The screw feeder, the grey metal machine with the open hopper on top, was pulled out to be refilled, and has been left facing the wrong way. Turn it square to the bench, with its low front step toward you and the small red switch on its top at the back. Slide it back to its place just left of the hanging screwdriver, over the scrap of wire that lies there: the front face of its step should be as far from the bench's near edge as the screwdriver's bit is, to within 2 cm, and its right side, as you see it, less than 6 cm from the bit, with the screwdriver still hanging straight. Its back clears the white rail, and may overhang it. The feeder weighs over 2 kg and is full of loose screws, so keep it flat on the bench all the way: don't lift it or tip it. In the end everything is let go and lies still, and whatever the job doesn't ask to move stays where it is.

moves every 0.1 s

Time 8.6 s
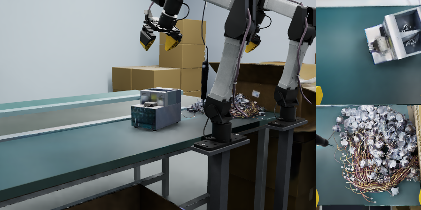C509 R599497626471589534575499566094 L499493536467585541576498565094

L494513500501508501500
L487525499502516501500
L486534499503523501493
L488533501504528502493
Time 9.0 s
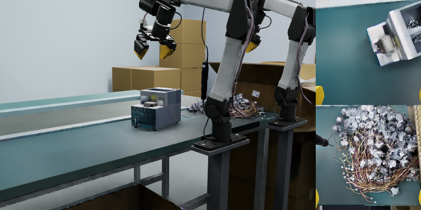C509 R599497626471589534575499566094 L493502534472585544583498556090

L490533505506531503492
L490533507506532503495
L491535509507532502494
L491534510508532502500
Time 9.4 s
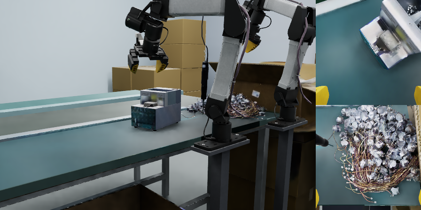C509 R599497626471589534575499566094 L488513534483584552593497535082

L492534510508532503494
L492534511509531503500
L493533511510531503494
L493533511511530503500
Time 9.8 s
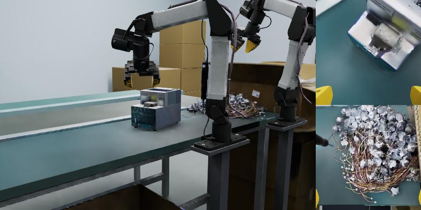C509 R599497626471589534575499566094 L483529537502581559600494504073

L493534512511530503495
L493534512511529503500
L493531512512527502500
L491523511512523503500
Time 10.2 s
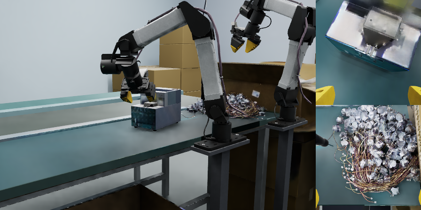C509 R599497626471589534575499566094 L481544539522577560597491476070

L489514510512520505500
L490503508510513505500
L491501507509511505500
L491501507508509503500
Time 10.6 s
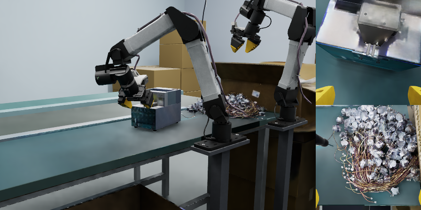C509 R599497626471589534575499566094 L480549541529574560593494463070

L491503507508508502500
L492504507507507502500
L493502506507506502500
L493501506506506501500
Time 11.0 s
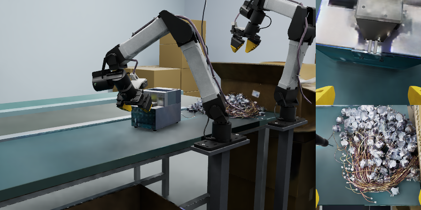C509 R599497626471589534575499566094 L479552542534573559589495455070

L493501507506506501500
L492502507506505501500
L494499506506504501500
L495496506506502501500
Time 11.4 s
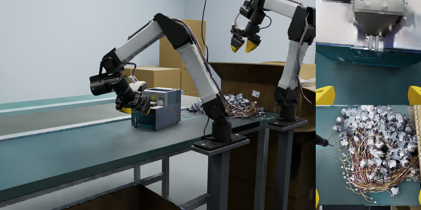C509 R599497626471589534575499566094 L478555542537572559587495451070

L495494506505501501500
L495494506505500501500
L495494506505500501500
L495494506505500501500
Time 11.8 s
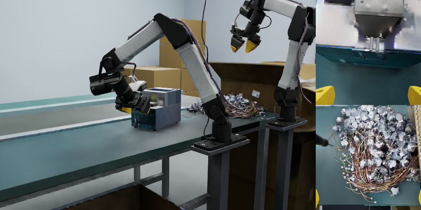C509 R599497626471589534575499566094 L478554543537571560587497450070

L496495505504500501500
L498497503
hold
hold
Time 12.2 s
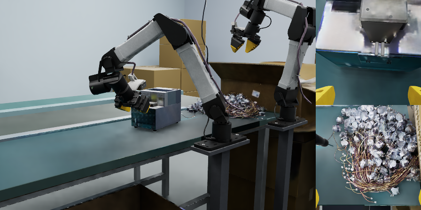C509 R599497626471589534575499566094 L477553544537570562587499450070

hold
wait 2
L501515500499503500500
L502530500499505500500
L503532500499505500500
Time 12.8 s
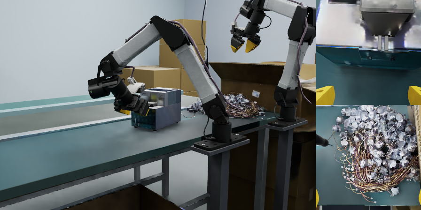C509 R599497626471589534575499566094 L476558544538569561586499448070

L508533502498506500500
L512534504497507500500
L516529506497506499500
L518522507496504498500
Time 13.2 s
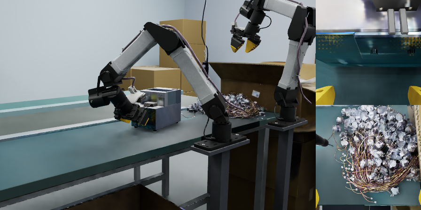C509 R599497626471589534575499566094 L477566547540570560583501444070

L517512508497502498500
L516508509497501498500
L524504510499501493500
L532499512501502489500
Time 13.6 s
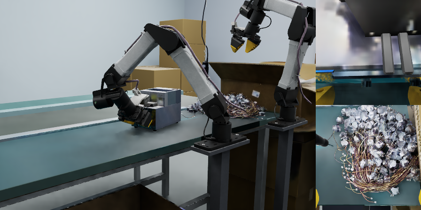C509 R599497626471589534575499566094 L480568550542570558581500442070

L540495516504501486500
L550493521507501483500
L555492523508501483500
L560491526510499483500
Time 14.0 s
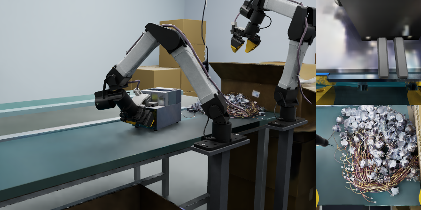C509 R599497626471589534575499566094 L482568551541567562583500445069

L563491529511496483500
L500500500500500500500
L500500500500500500500
L505504505
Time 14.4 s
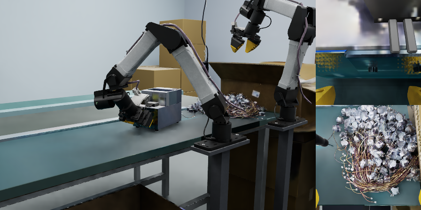C509 R599497626471589534575499566094 L480568550538567563584503446069

L509502503
L506500501
L505500500
L505501500
L510501497498497496507
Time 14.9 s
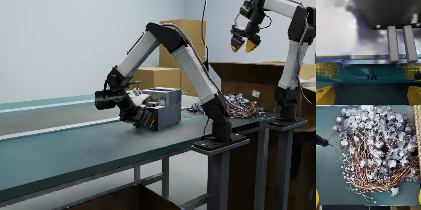C509 R599497626471589534575499566094 L481568551539566564584503446070

L516502494496495494507
L516501497497495495500
L512497502498497498500
L514491507503498495500
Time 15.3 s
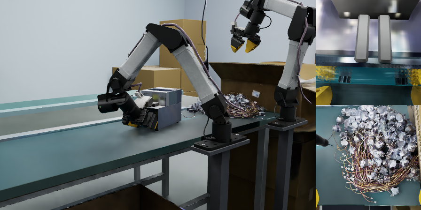C509 R599497626471589534575499566094 L484570549540566564586497449075

L520489510507500490500
L527488512511498486500
L534487515514496483500
L537488515515493483500
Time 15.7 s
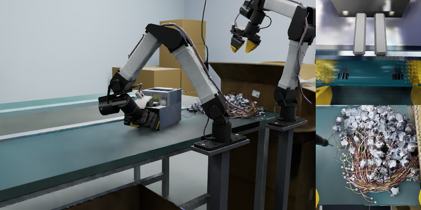C509 R599497626471589534575499566094 L486570549541561568587496451075

L538488515515492485500
L542486518513493487500
L547485521512494486500
L547482525512495487500
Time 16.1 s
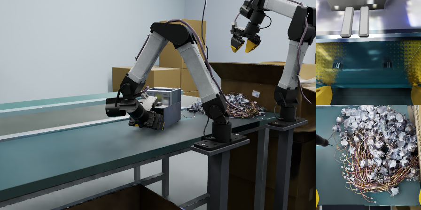C509 R599497626471589534575499566094 L490570549534554577591502459075

L545480528512495488500
L545478533511497489500
L500500500500500500500
L500500500500500500500
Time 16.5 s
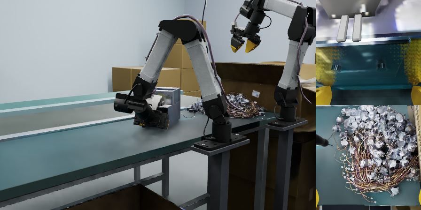C509 R599497626471589534575499566094 L494569552528552581594504466076

L493502495
L496501496501501503500
L496500496
L496499498
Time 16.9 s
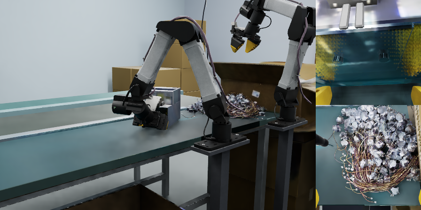C509 R599497626471589534575499566094 L493570551528552581593505464076

L497499499
L497500499
L497500499
L497498501499496498507
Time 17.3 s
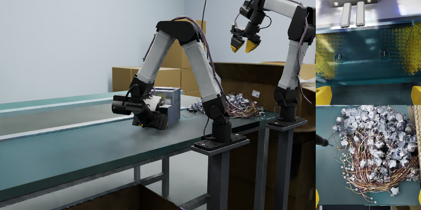C509 R599497626471589534575499566094 L493570551528552581593506464077

L497497503497494496507
L505495504498494493500
L513494504499495491500
L520492504501495491500
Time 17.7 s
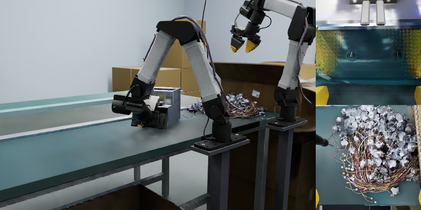C509 R599497626471589534575499566094 L493570551526551582595500469082

L525490506502494491500
L524490505502493493500
L526491506501492493500
L531491508501491491500
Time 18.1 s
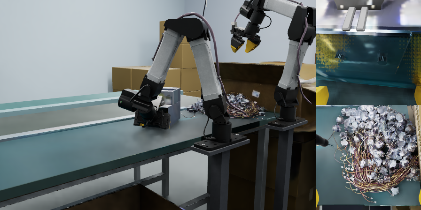C509 R599497626471589534575499566094 L494569550515552584598505479082

L536491510501491490500
L540492513501491489500
L539492514501491488500
L500500500500500500500
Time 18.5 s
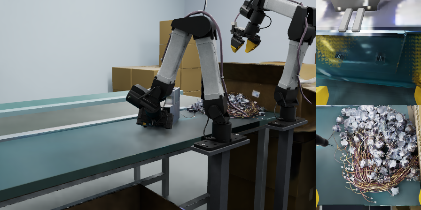C509 R599497626471589534575499566094 L497568551507552585599510486082

L500500500500500500500
L492502499
L494498501
L495498500
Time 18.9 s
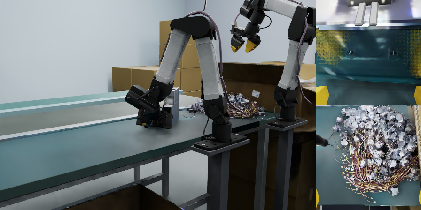C509 R599497626471589534575499566094 L496569551508552585599509485082

hold
hold
hold
hold
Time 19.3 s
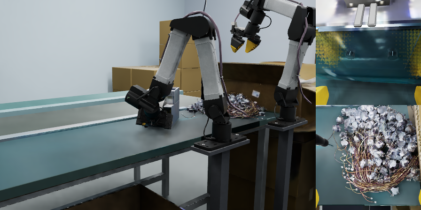C509 R599497626471589534575499566094 L496569551508552585598509485082

L499490494496497495500
L498480489493494490500
L492462484490490497495
L485449482487486505495
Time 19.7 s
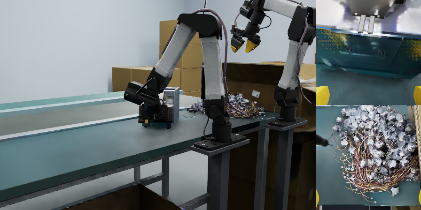C509 R599497626471589534575499566094 L498563547512558580599495490079

L486449486485483507494
L487454491484480505500
L492460497484477502495
L497462501484476500500
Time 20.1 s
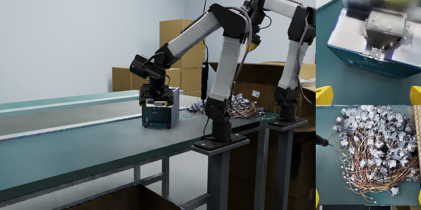C509 R599497626471589534575499566094 L497546545497570572600499506073

L499463503485473499500
L498464504486471499500
L498468505487470498495
L498472505488469498495
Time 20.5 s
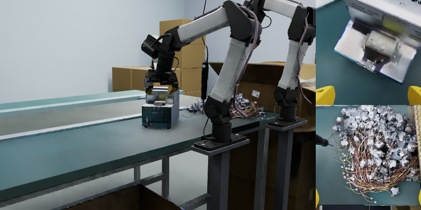C509 R599497626471589534575499566094 L501535548487580559597497525068

L498478505489468499494
L498482505490467499500
L498487505491467499500
L497490506491467498500
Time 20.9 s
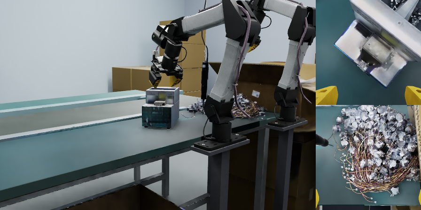C509 R599497626471589534575499566094 L505529552479587545588497548064

L497492508491467498494
L497491511492467499494
L497490513494467499495
L497490514495468499500
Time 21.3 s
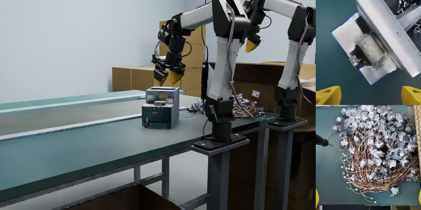C509 R599497626471589534575499566094 L508527557476593529573497569057

L498491516496468499500
L500492518496469499500
L500493518497470500500
L499494517499473501500
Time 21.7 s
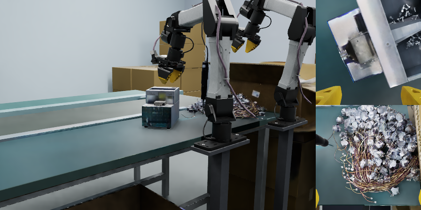C509 R599497626471589534575499566094 L511526564477596517553498585056

L499494514499476502500
L498495511499480502500
L498496510500483503500
L498497509500486503500
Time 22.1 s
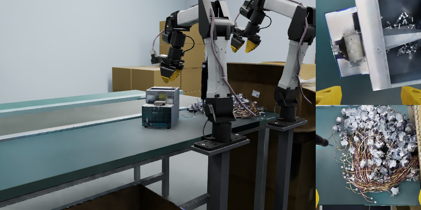C509 R599497626471589534575499566094 L512525568478597512539498592056

L499497508499487503500
L499497508499488503500
L499497508499489503500
L498497505499492504500
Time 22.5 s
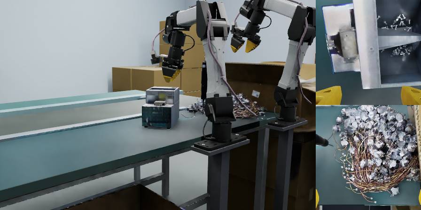C509 R599497626471589534575499566094 L514525571479597508529498596056

L497498502500494505500
L496498500500496505500
L496498499499497505500
L496498499499498505500
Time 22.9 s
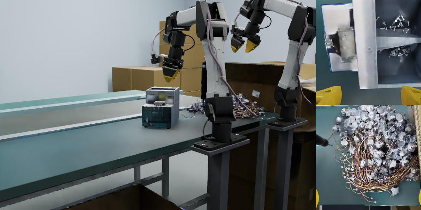C509 R599497626471589534575499566094 L514525572479597508526497596056

L496498499499498505500
L497498499499498504500
L497499499499499503500
L498499500
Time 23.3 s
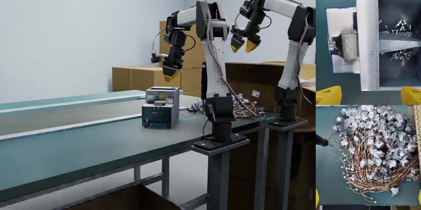C509 R599497626471589534575499566094 L513524572476597507525499597056

hold
hold
hold
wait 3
L498513500499500495500
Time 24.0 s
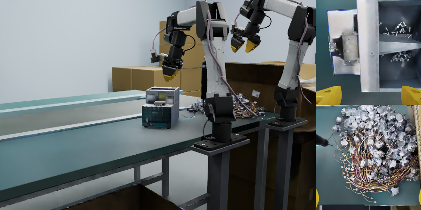C509 R599497626471589534575499566094 L513524572475597507525500597056

L495523501498500491500
L495529502498500488500
L495528499497500489500
L498524498498501490500
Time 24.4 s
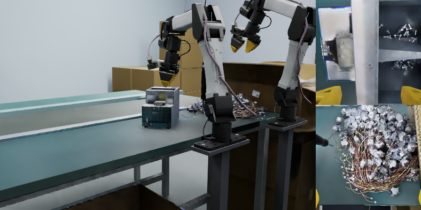C509 R599497626471589534575499566094 L511530573482598505523500597056

L500522498499502491500
L501521497499501492500
L501520495498501493500
L501519495498501494500
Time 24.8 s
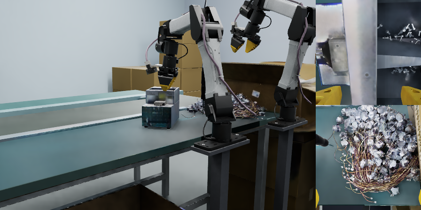C509 R599497626471589534575499566094 L510534574487599505523499597056

L501516495498501494500
L501516495498501495500
L501516495499501496500
L501515495499501497500
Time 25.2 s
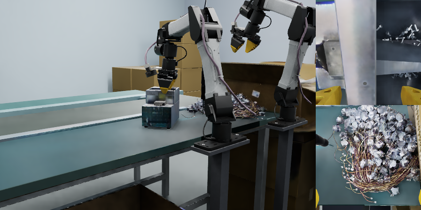C509 R599497626471589534575499566094 L510537574489599504523498597056

L501512494498501497500
L501509494499501497500
L501509495499501497500
L501509494499501497500
L501508494499501497500
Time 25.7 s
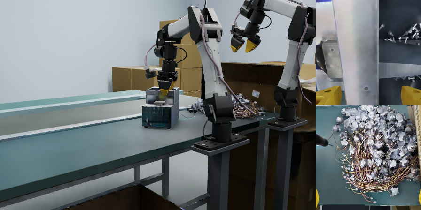C509 R599497626471589534575499566094 L510539573490599504524499597056

L500505496
L500502498
hold
hold
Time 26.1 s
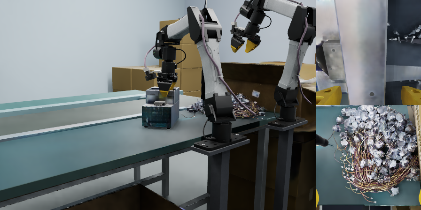C509 R599497626471589534575499566094 L510540572492600503524499597056

hold
hold
hold
L500499500500499500460
L500499500500499500460
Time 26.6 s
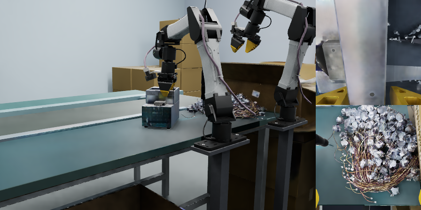C509 R599497626471589534575499566094 L510540572492600503524499597030

L500499500500499500474
L500499502500501501483
L500499502500501501483
L500499502500501501483
L503491508505501500490
L505484514509501499490
L508477520512498498490
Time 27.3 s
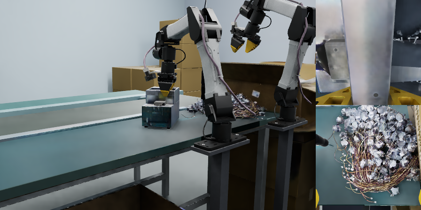C509 R599497626471589534575499566094 L510540572492600503523499597026

L511470526516496498490
L513470528516492498490
L516470531515488498490
L519469536516481498490
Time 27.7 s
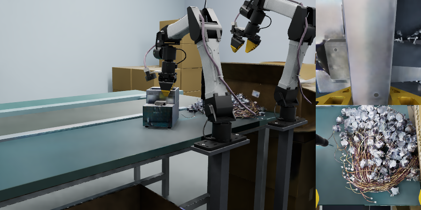C509 R599497626471589534575499566094 L511540572492600502517499599026

L521469541517478498490
L521469546518475498490
L520468552519474498490
L519469557521473498490
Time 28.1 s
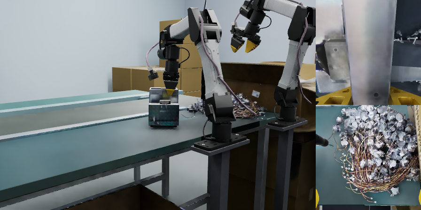C509 R599497626471589534575499566094 L514539574490599495497505600026

L518469561523472498490
L517469564524471499490
L516469567526471499490
L500500500500500500490
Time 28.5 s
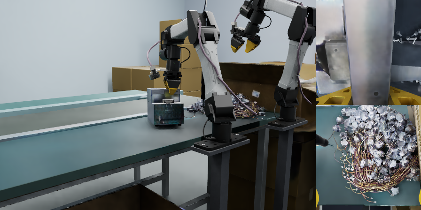C509 R599497626471589534575499566094 L516538576490599491482507598026

L500500500500500500490
L498501497502504500490
L500500498502504500490
L500500499501504500490
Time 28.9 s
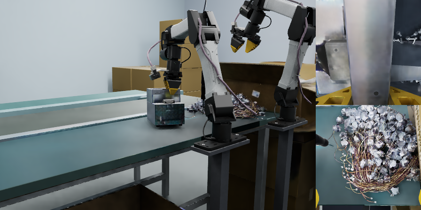C509 R599497626471589534575499566094 L516539576490599491479506598026

L500500500501504499490
L501500501501504499490
L501500501501504499490
L501501498503504500490
L501502495505504500490
L502502495505504501490
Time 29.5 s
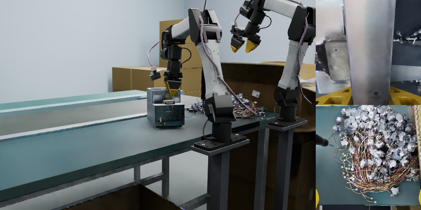C509 R599497626471589534575499566094 L516539574489599495479503598026

L502502495505503501490
L501502496504503500490
L501501498502503500490
L501500499501503500523
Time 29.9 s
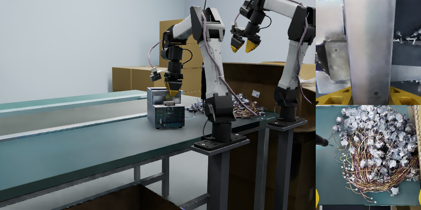C509 R599497626471589534575499566094 L517540573489599499480499598028

L501500500501503500523
L501499500501502500516
L502499497
L502498497
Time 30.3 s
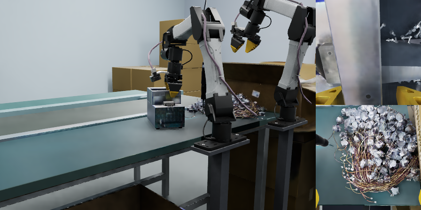C509 R599497626471589534575499566094 L516541573488599500485498599047

L502497497
L501497498500497500515
L501497499500498500515
L500498500500498500507
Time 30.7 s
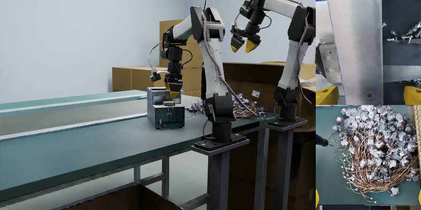C509 R599497626471589534575499566094 L517540573488599500484498599062

L500498500
L500498500
L500498501
L500484501502500495500
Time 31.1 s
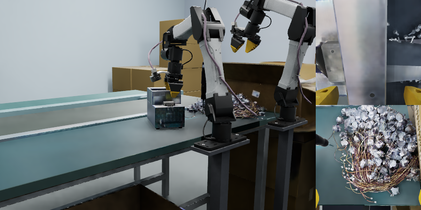C509 R599497626471589534575499566094 L517540573490599499483499598062

L500471502504500490500
L487469504506500488500
L478479504506501489500
L477492503504503490500
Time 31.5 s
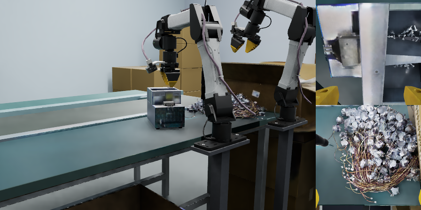C509 R599497626471589534575499566094 L513528571498600504478496598062

L480504503501504491500
L483508503500505493500
L485508503500504495500
L486507503500504496500
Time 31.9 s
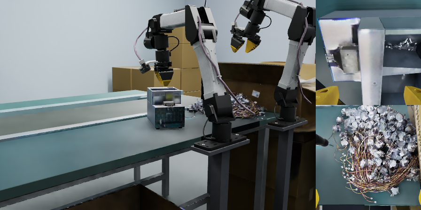C509 R599497626471589534575499566094 L508528570504600505479495598062

L487507503500503496500
L487508503500503497500
L488509502499503497500
L488508502499503497500
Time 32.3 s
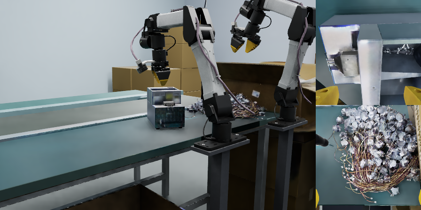C509 R599497626471589534575499566094 L505527570506600506480495598062

L489509502499503497500
L492509503501525498495
L494509503503547499495
L495509504505565500500
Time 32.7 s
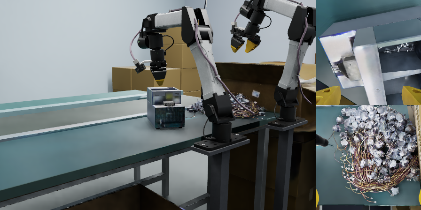C509 R599497626471589534575499566094 L503527569507600507504493600058

L495509503506574500500
L495509503506578500500
L495510504507580500500
L495510504507581500500
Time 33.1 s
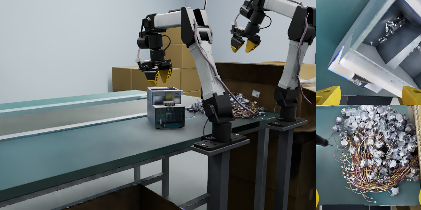C509 R599497626471589534575499566094 L502527569510599506569489571058

L495509503507581500500
L495509504507581500500
L495509504507582501500
L495510504507582501500
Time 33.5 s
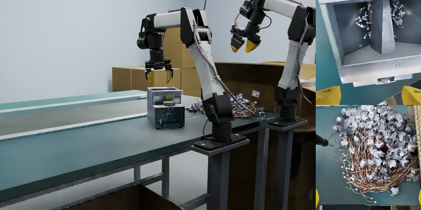C509 R599497626471589534575499566094 L500527569512599505599488511058

L495509504507582501500
L496509504506582501500
L496509504506583501500
L496510504506583501500
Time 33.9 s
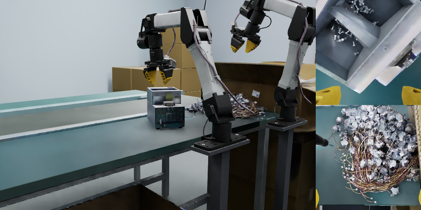C509 R599497626471589534575499566094 L499527571512599503578492438058

L496510504506583501500
L497510504504561500500
L497510504502538499500
L497510504500520499500
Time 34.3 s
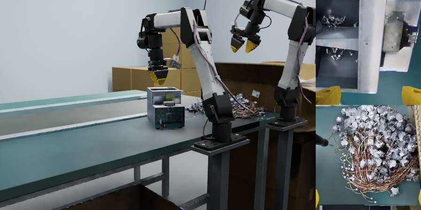C509 R599497626471589534575499566094 L499527572511599500526498403058

L498510504499511499500
L498510505499507499500
L498510504499505499500
L498509504499503499500
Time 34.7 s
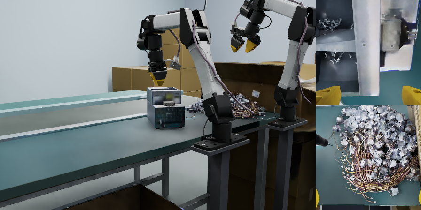C509 R599497626471589534575499566094 L499529572512599499519497402058

L498505502
L499503502
L499500502
hold
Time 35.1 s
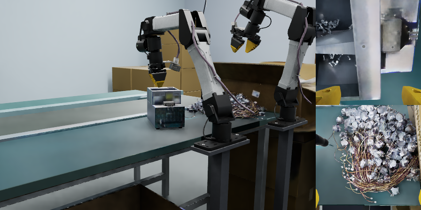C509 R599497626471589534575499566094 L499530572513599498518496402058

hold
hold
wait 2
L502508500
L504515499500500501500
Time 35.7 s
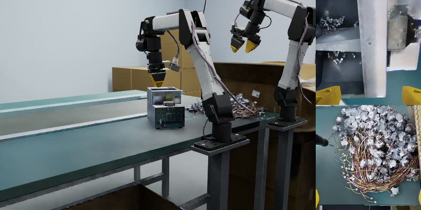C509 R599497626471589534575499566094 L498531574511599500518498402058

L507520495
L509511492
L508505493499500501500
L506504494
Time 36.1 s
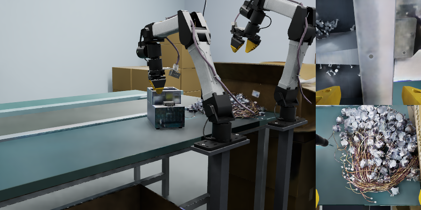C509 R599497626471589534575499566094 L498537574511599498517496401058

L507503494499499502500
L506501493
L506500494
L506501493
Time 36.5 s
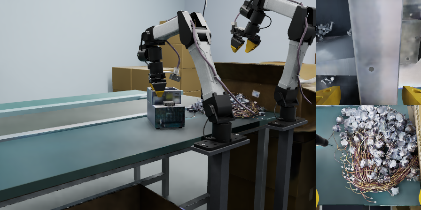C509 R599497626471589534575499566094 L499541574511599497517495401058

L506501494
L506498494
L506495494
L505493494
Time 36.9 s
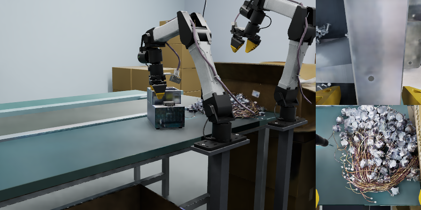C509 R599497626471589534575499566094 L499542574511599497517495402058

L505493494
L505493494
L505493494
L504493496
L502496498
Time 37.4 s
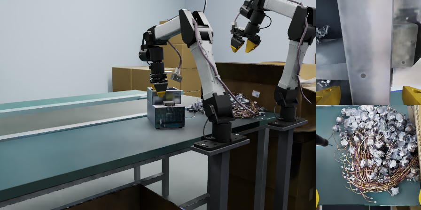C509 R599497626471589534575499566094 L500540573509600498517496402058

L501500498
L501501499
hold
hold
hold
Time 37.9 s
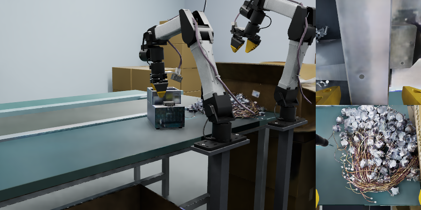C509 R599497626471589534575499566094 L500540573510600498518496402058

L500500500500500501460
L500500500500500501460
L500500500500500500472
L500500499500501500482
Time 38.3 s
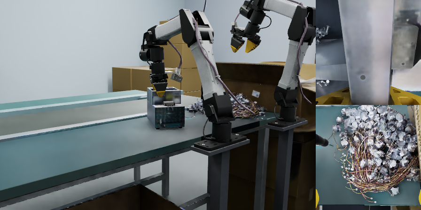C509 R599497626471589534575499566094 L500540573509600498519496402026

L500500500500502500483
L500500500500502500483
L500496500501498500490
L500492500502495500490
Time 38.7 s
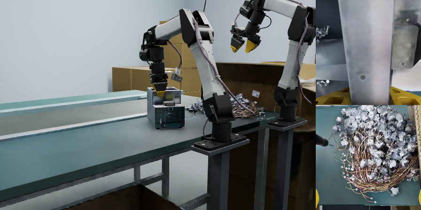C509 R599497626471589534575499566094 L500540573509600498519496402026

L500489500503490499490
L501486500504485499490
L502486499504481499490
L504487499504477499490
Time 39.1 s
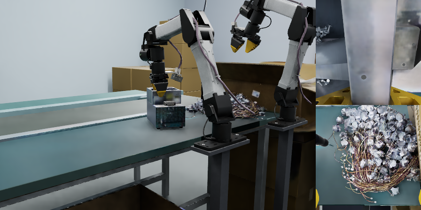C509 R599497626471589534575499566094 L500540573509600499524497403026

L504487499504471499490
L505486499504467498490
L505486499504463498490
L504486498504462498490
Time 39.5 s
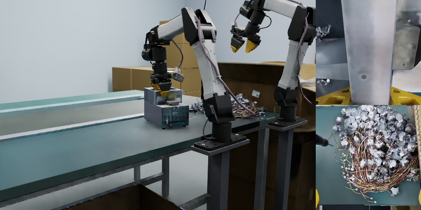C509 R599497626471589534575499566094 L502540573509600502544498410026

L504486496503462498490
L505486496503461498490
L505485498504459498490
L506485499504459498490
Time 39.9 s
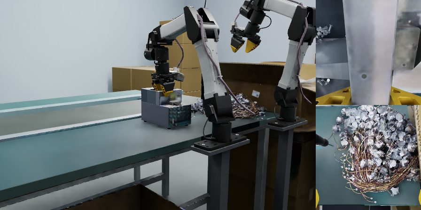C509 R599497626471589534575499566094 L504540572509600505565498424026

L506485501504458498490
L506485503504458497490
L506485505505459498490
L505484506505459498490
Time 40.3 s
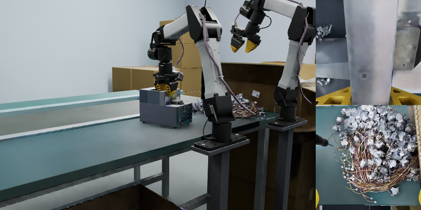C509 R599497626471589534575499566094 L507540572507599508584498445026

L504484506505459498490
L503484507505459498490
L503484506505459499490
L504484506505459498490
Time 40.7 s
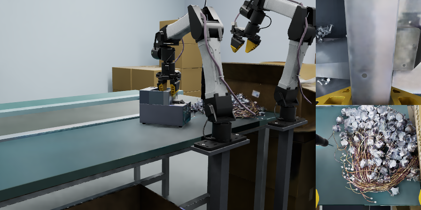C509 R599497626471589534575499566094 L510540573505599510595498470026

L504484506505459498490
L504484507505458499490
L504484507505458499490
L504484508505458498490
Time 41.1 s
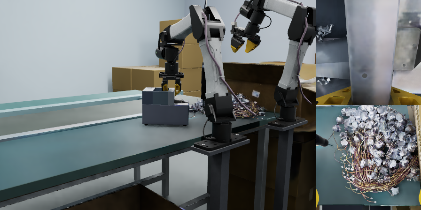C509 R599497626471589534575499566094 L513540574502599510600498498026

L504484509505459498490
L504484510505459498490
L504484512505460498490
L505484515506461498490
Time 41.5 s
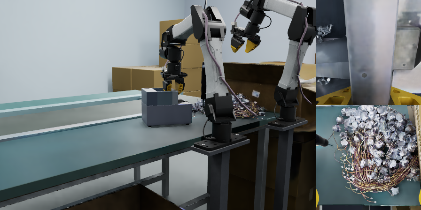C509 R599497626471589534575499566094 L515540575499599510596498528026

L505484518506461498490
L506484521506461498490
L505484524507461498490
L504484525508461498490
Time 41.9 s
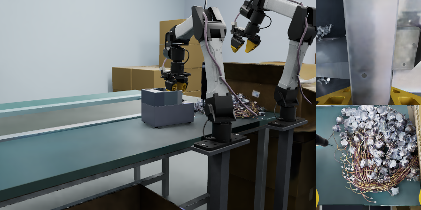C509 R599497626471589534575499566094 L519540577497600509586498551026

L504484527508461498490
L504484527508461498490
L503484528509461498490
L502484529509461499490
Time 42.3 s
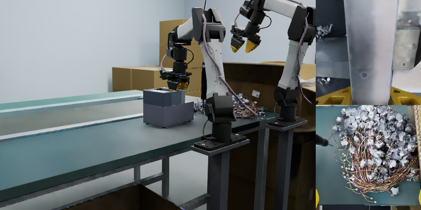C509 R599497626471589534575499566094 L521540581494600508566498575026

L502483529509461499490
L501483530509461499490
L501483530510461499490
L500483530510461499490
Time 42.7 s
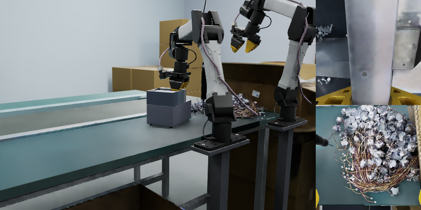C509 R599497626471589534575499566094 L523540585491599506543498590026

L500483529510464499490
L500483528510466500490
L500483525510471500490
L500484523510475500490
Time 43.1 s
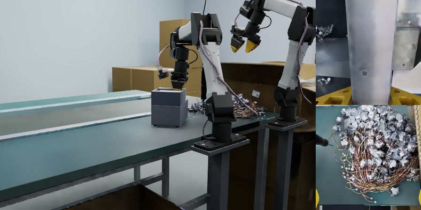C509 R599497626471589534575499566094 L524540589489599504521498598026

L501486520509482499490
L502487518508487499490
L505492514505492498490
L507496512503495497490
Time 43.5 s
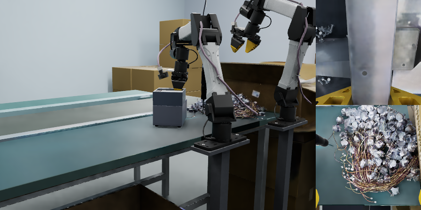C509 R599497626471589534575499566094 L524540589488599503516499599026

L507496512503495497490
L506499510502499496523
L505501508501503496523
L505502507501504496516
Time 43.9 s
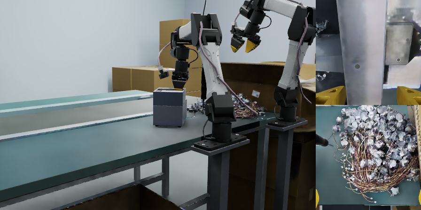C509 R599497626471589534575499566094 L525539590491599505517497599048

L502504505499503498510
L500504504499501498509
L500504504
L499504505
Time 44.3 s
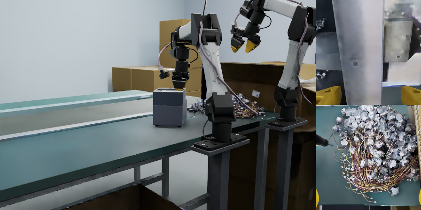C509 R599497626471589534575499566094 L525539590492600505518497598056

L499504505
L499505504
L499500502
L499492501
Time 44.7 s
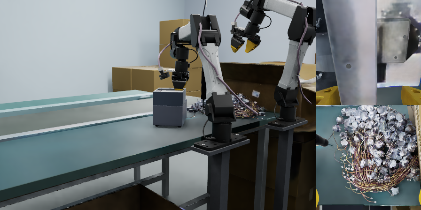C509 R599497626471589534575499566094 L526539591493600504518498598056

L499490502
L499494502
hold
hold
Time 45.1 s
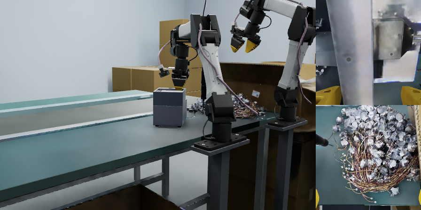C509 R599497626471589534575499566094 L525537591493600505519497598056

hold
L496506494500501500500
L492510489500502500500
L494511488499502500491
L494502490501501500491
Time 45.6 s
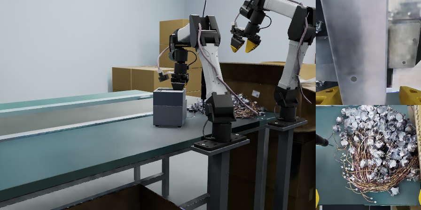C509 R599497626471589534575499566094 L525542589494600502521500598050

L496494495503500501460
L497492495503500501460
L497490496503500501479
L498490497503501501482
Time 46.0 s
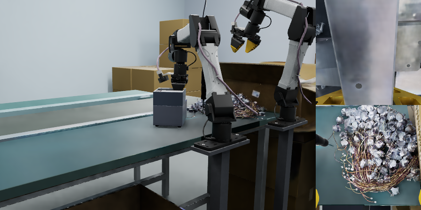C509 R599497626471589534575499566094 L524543589494600501520500598027

L498490497503501502482
L498490497503501502482
L500485500504505501490
L503479503505509501490
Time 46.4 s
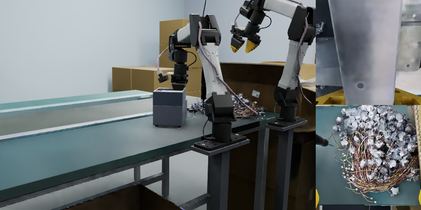C509 R599497626471589534575499566094 L525543589495600503520499598026

L505475507507514502490
L507470510509519502490
L507470511510521503490
L508471511510523503490
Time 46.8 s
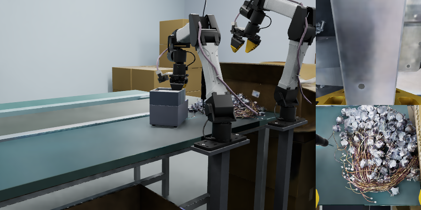C509 R599497626471589534575499566094 L523543588496600503532498595026

L508471511509525503490
L509470510509527503490
L508470511509530504490
L507470512509532504490
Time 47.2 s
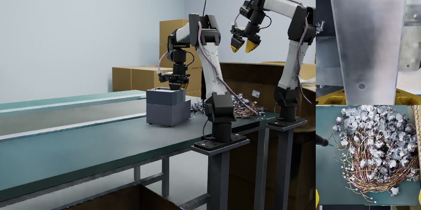C509 R599497626471589534575499566094 L523543588497600504552498586026

L507469513510532504490
L505469515510532505490
L504468517511532505490
L503468519511531505490
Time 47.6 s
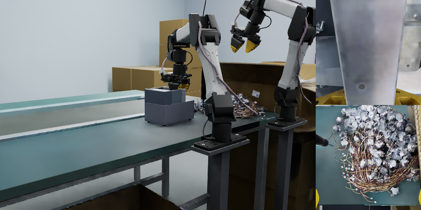C509 R599497626471589534575499566094 L523543588499600504573498568026

L501467522512531505490
L499467525512530505490
L498467528513530505490
L497466531514529505490
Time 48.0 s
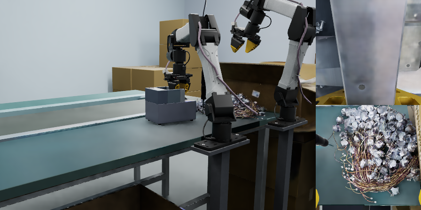C509 R599497626471589534575499566094 L522542588501600503589498546026

L497466533514529505490
L497466533514530505490
L497465534514529505490
L497465534515530505490
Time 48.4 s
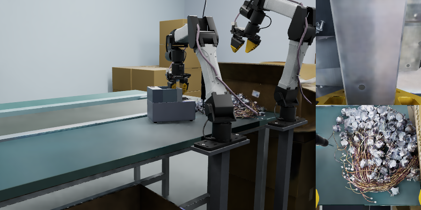C509 R599497626471589534575499566094 L521542590502600502597498524026

L498465535515529505490
L499465535515529504490
L500464536516529504490
L502463534515529503490
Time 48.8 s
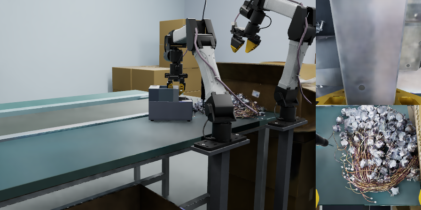C509 R599497626471589534575499566094 L518542594502600503600498493026

L504463532515526503490
L503462531515523503490
L505463531516520502490
L506462529516516501490
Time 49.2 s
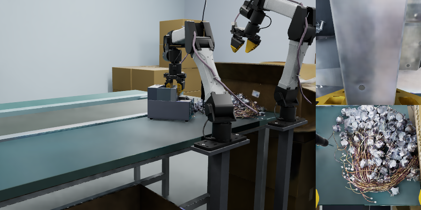C509 R599497626471589534575499566094 L517542597503600502597498474026

L506465525514509500490
L506468522513504500490
L505477518511498499490
L504484515508495498490
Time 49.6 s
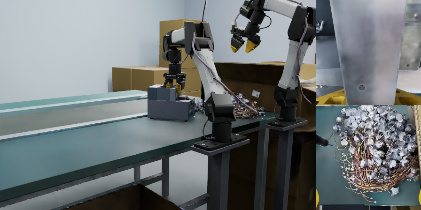C509 R599497626471589534575499566094 L517542598503600501595498468026

L499489513506489497523
L495493511505484497523
L497495510504486497531
L499504504500489496516
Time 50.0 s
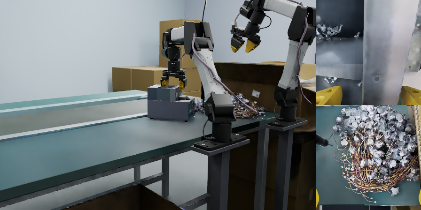C509 R599497626471589534575499566094 L516539599503600506597499474055

L501504504500492497507
L502505505500493497500
L502506504500494497500
L502506504500494497500
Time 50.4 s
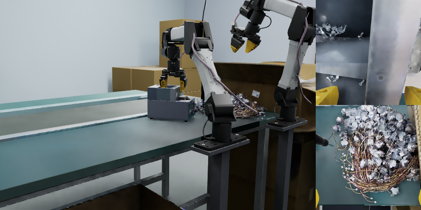C509 R599497626471589534575499566094 L516539600503600507597499478062

L502495502507496496500
L501484500514497495500
L501480494520499495500
L502475490523500495500
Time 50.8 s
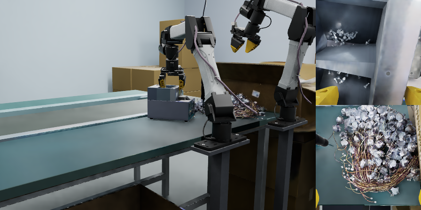C509 R599497626471589534575499566094 L514536600505597525598500482062

L505482487520501495500
L507492486515502494500
L507501487512503494500
L507503490508504496500
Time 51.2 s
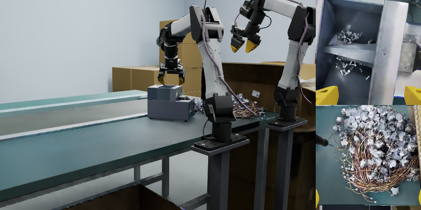C509 R599497626471589534575499566094 L514532597508590543599499484062

L507502493505504497500
L506501496502504499500
L504501497501503499500
L503502496
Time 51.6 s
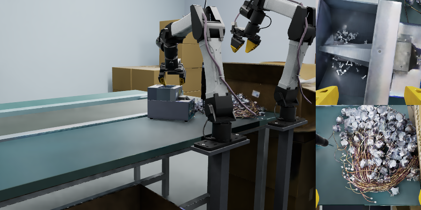C509 R599497626471589534575499566094 L515532596510588546598498482062

L503501496
L502501497
hold
hold
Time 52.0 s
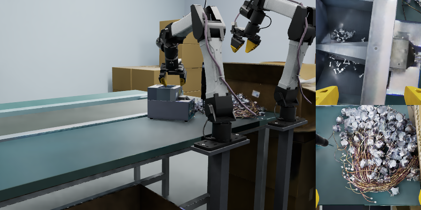C509 R599497626471589534575499566094 L515532595511588546598498481062

hold
hold
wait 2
L501502500498504501500
L502505500495508502500
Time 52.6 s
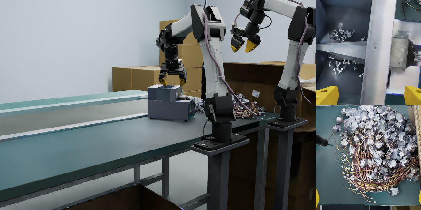C509 R599497626471589534575499566094 L516533594512589544598497479062

L503507501492511502495
L502508506492513503495
L501515510493510503495
L501520510494506504500
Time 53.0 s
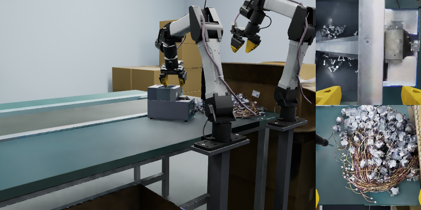C509 R599497626471589534575499566094 L516534594515592537595497470056

L501519510494503503500
L502517510494502503500
L501516510495501503500
L500514508495501502500
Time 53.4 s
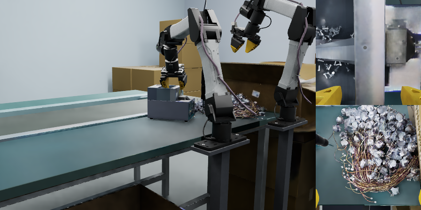C509 R599497626471589534575499566094 L516537596514593534595497468056

L500514508496501502500
L500515509497500502500
L501514508497500501500
L502513506497500501500
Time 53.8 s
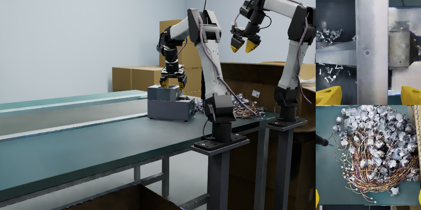C509 R599497626471589534575499566094 L516537597513593534595499468056

L502514505496500500500
L502513505496500500500
L502513504496500500500
L502513505497500500500
L501509504
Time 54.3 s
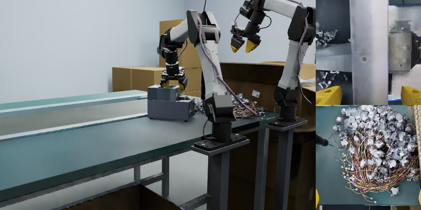C509 R599497626471589534575499566094 L517540597514594532594497467056

L499503503
L498501502
hold
hold
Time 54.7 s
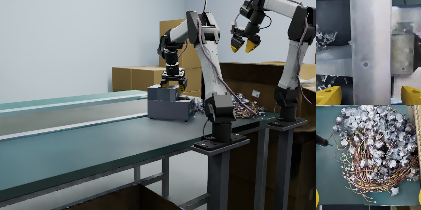C509 R599497626471589534575499566094 L517541598513594531595498468056

hold
hold
L500500500500500500460
L500500500500500500460
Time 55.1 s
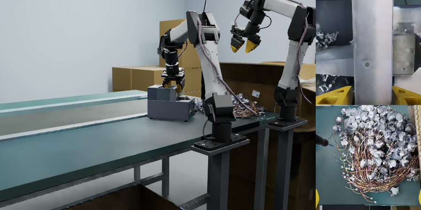C509 R599497626471589534575499566094 L517541598513594531595498468030

L500500500500500500474
L499500500500500501483
L499500500500500501483
L499500500500500501483
L498492500501498500490
L498484501503496500490
L499478501505493500490
L500472502506489500490
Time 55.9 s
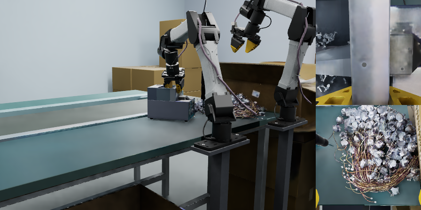C509 R599497626471589534575499566094 L517541598513594531595497469026

L500471502507485500490
L500471503507482501490
L500470503508478503490
L498470503509475504490
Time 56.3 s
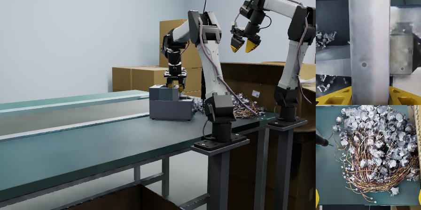C509 R599497626471589534575499566094 L520541599510594532598497481026

L495469502510472504490
L491467502510469504490
L488466501510467504490
L486465501511465504490
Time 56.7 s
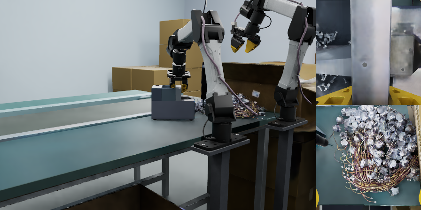C509 R599497626471589534575499566094 L522541600502594534600499499026

L484465500511467505490
L481465498510468505490
L481465496510472506490
L482465496509476506490
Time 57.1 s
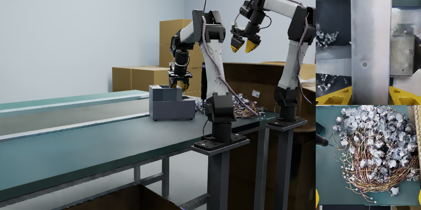C509 R599497626471589534575499566094 L521541600493593535598499521026

L492478492505487503490
L501491490501494500490
L502491490500497500490
L504486494502502502490
L506481499504507504490
L504473503507512507490
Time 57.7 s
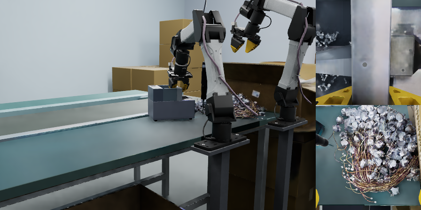C509 R599497626471589534575499566094 L521541600492593535597499524026

L503465508509517509490
L503466509509522509490
L502466510508525508490
L501466511508529508490
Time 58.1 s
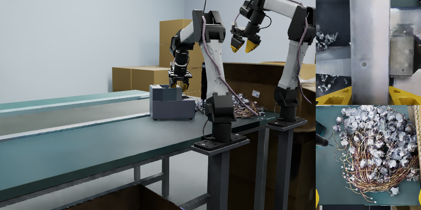C509 R599497626471589534575499566094 L521541602495593537599500515026

L499466512508531508490
L498465514508534509490
L498465515509536509490
L498465516510537509490
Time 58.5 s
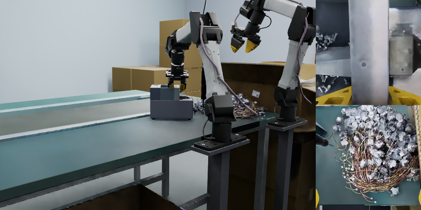C509 R599497626471589534575499566094 L519541603503593535600499492026

L500465516511538509490
L500464516511539510490
L501464515512540510490
L502464515512541510490
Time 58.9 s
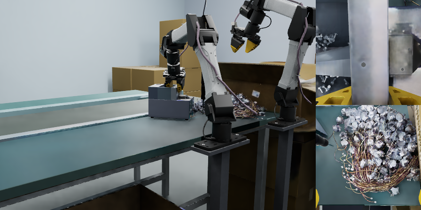C509 R599497626471589534575499566094 L518541606512593534595499468026

L501464515512540510490
L499464515513538509490
L497465515513537509490
L500464516514538509490
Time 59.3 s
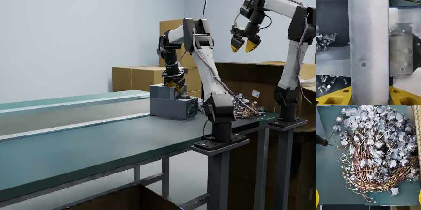C509 R599497626471589534575499566094 L518541609520594529583499445026

L503464518515538508490
L505464518515536506490
L506464517515534505490
L508464516516530505490
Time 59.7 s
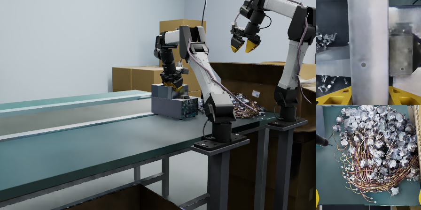C509 R599497626471589534575499566094 L517541612525594523570499428026

L509464514516527504490
L508468510514520503490
L504472508512513502490
L500482503507507500490
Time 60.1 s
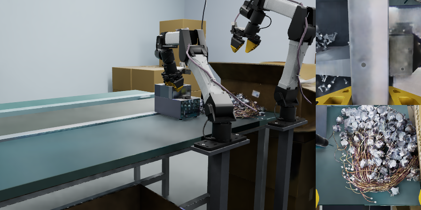C509 R599497626471589534575499566094 L518541613527594521562500421026

L497491499502502499490
L496497496500500499523
L495502493498498499523
L496501493498498499531
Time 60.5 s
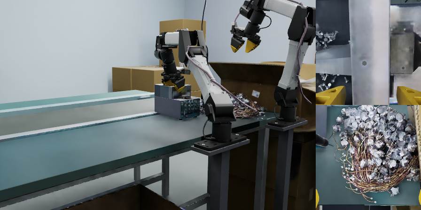C509 R599497626471589534575499566094 L518541613527594520562499421051

L497501494498499499515
L497501494498499499507
L497501494
L497501494
L497501494
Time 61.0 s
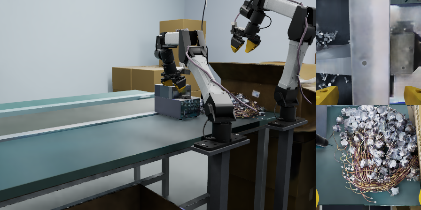C509 R599497626471589534575499566094 L518541613527594520562499421062

L492483491503498493511
L488465487509497487511
L483458483514494484516
L479455478517491485511
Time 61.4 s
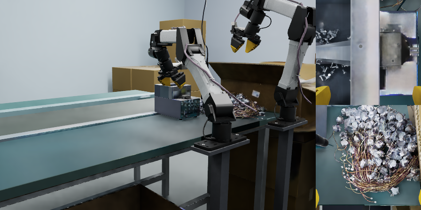C509 R599497626471589534575499566094 L515535609539588528564496424080

L485462471516489486515
L495471472514490487511
L510475479513493487505
L515476485512495489500
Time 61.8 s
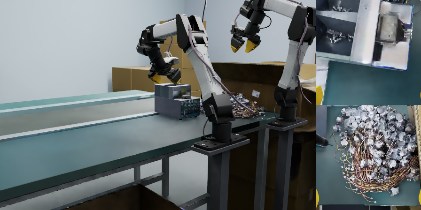C509 R599497626471589534575499566094 L509531599541580543574498432093

L516478487511496490500
L512480488509496492500
L510482490508496493500
L510483492508497494500
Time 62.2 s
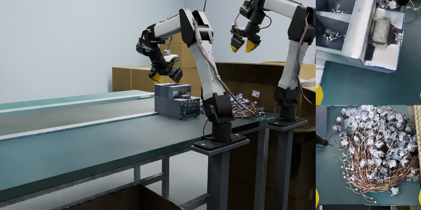C509 R599497626471589534575499566094 L510530595543576550577498437093

L510484492508498494500
L509483493507498495500
L509483493507498495500
L509484496507499496500
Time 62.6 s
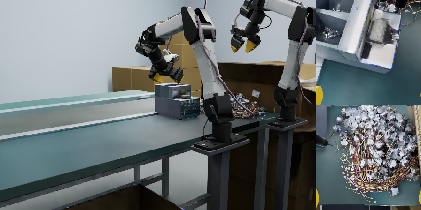C509 R599497626471589534575499566094 L510529592543573553580497439093

L509485498506500497500
L508486500506501498500
L508486500505501498500
L508486500505501498500
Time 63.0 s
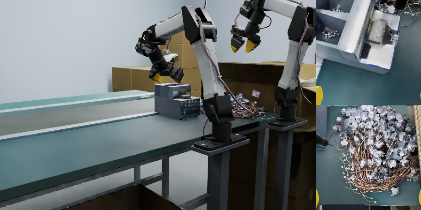C509 R599497626471589534575499566094 L511529591543572554580497440093

L507486500505501498500
L506488501505501499500
L504493501503501499500
L503498500
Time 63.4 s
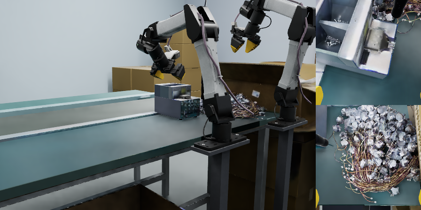C509 R599497626471589534575499566094 L512525592545569557579499439093

hold
hold
hold
hold
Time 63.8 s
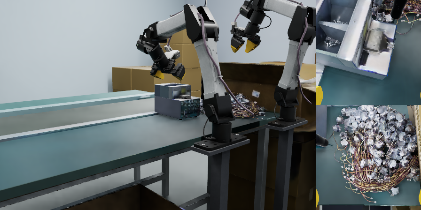C509 R599497626471589534575499566094 L512525592545569557579499439093

hold
hold
hold
hold
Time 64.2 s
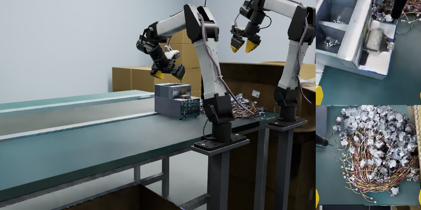C509 R599497626471589534575499566094 L512525592545569557579498439093

hold
hold
hold
hold
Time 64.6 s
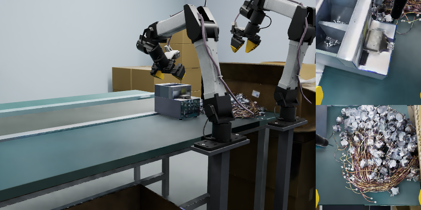C509 R599497626471589534575499566094 L512525592545569557579498439093

done
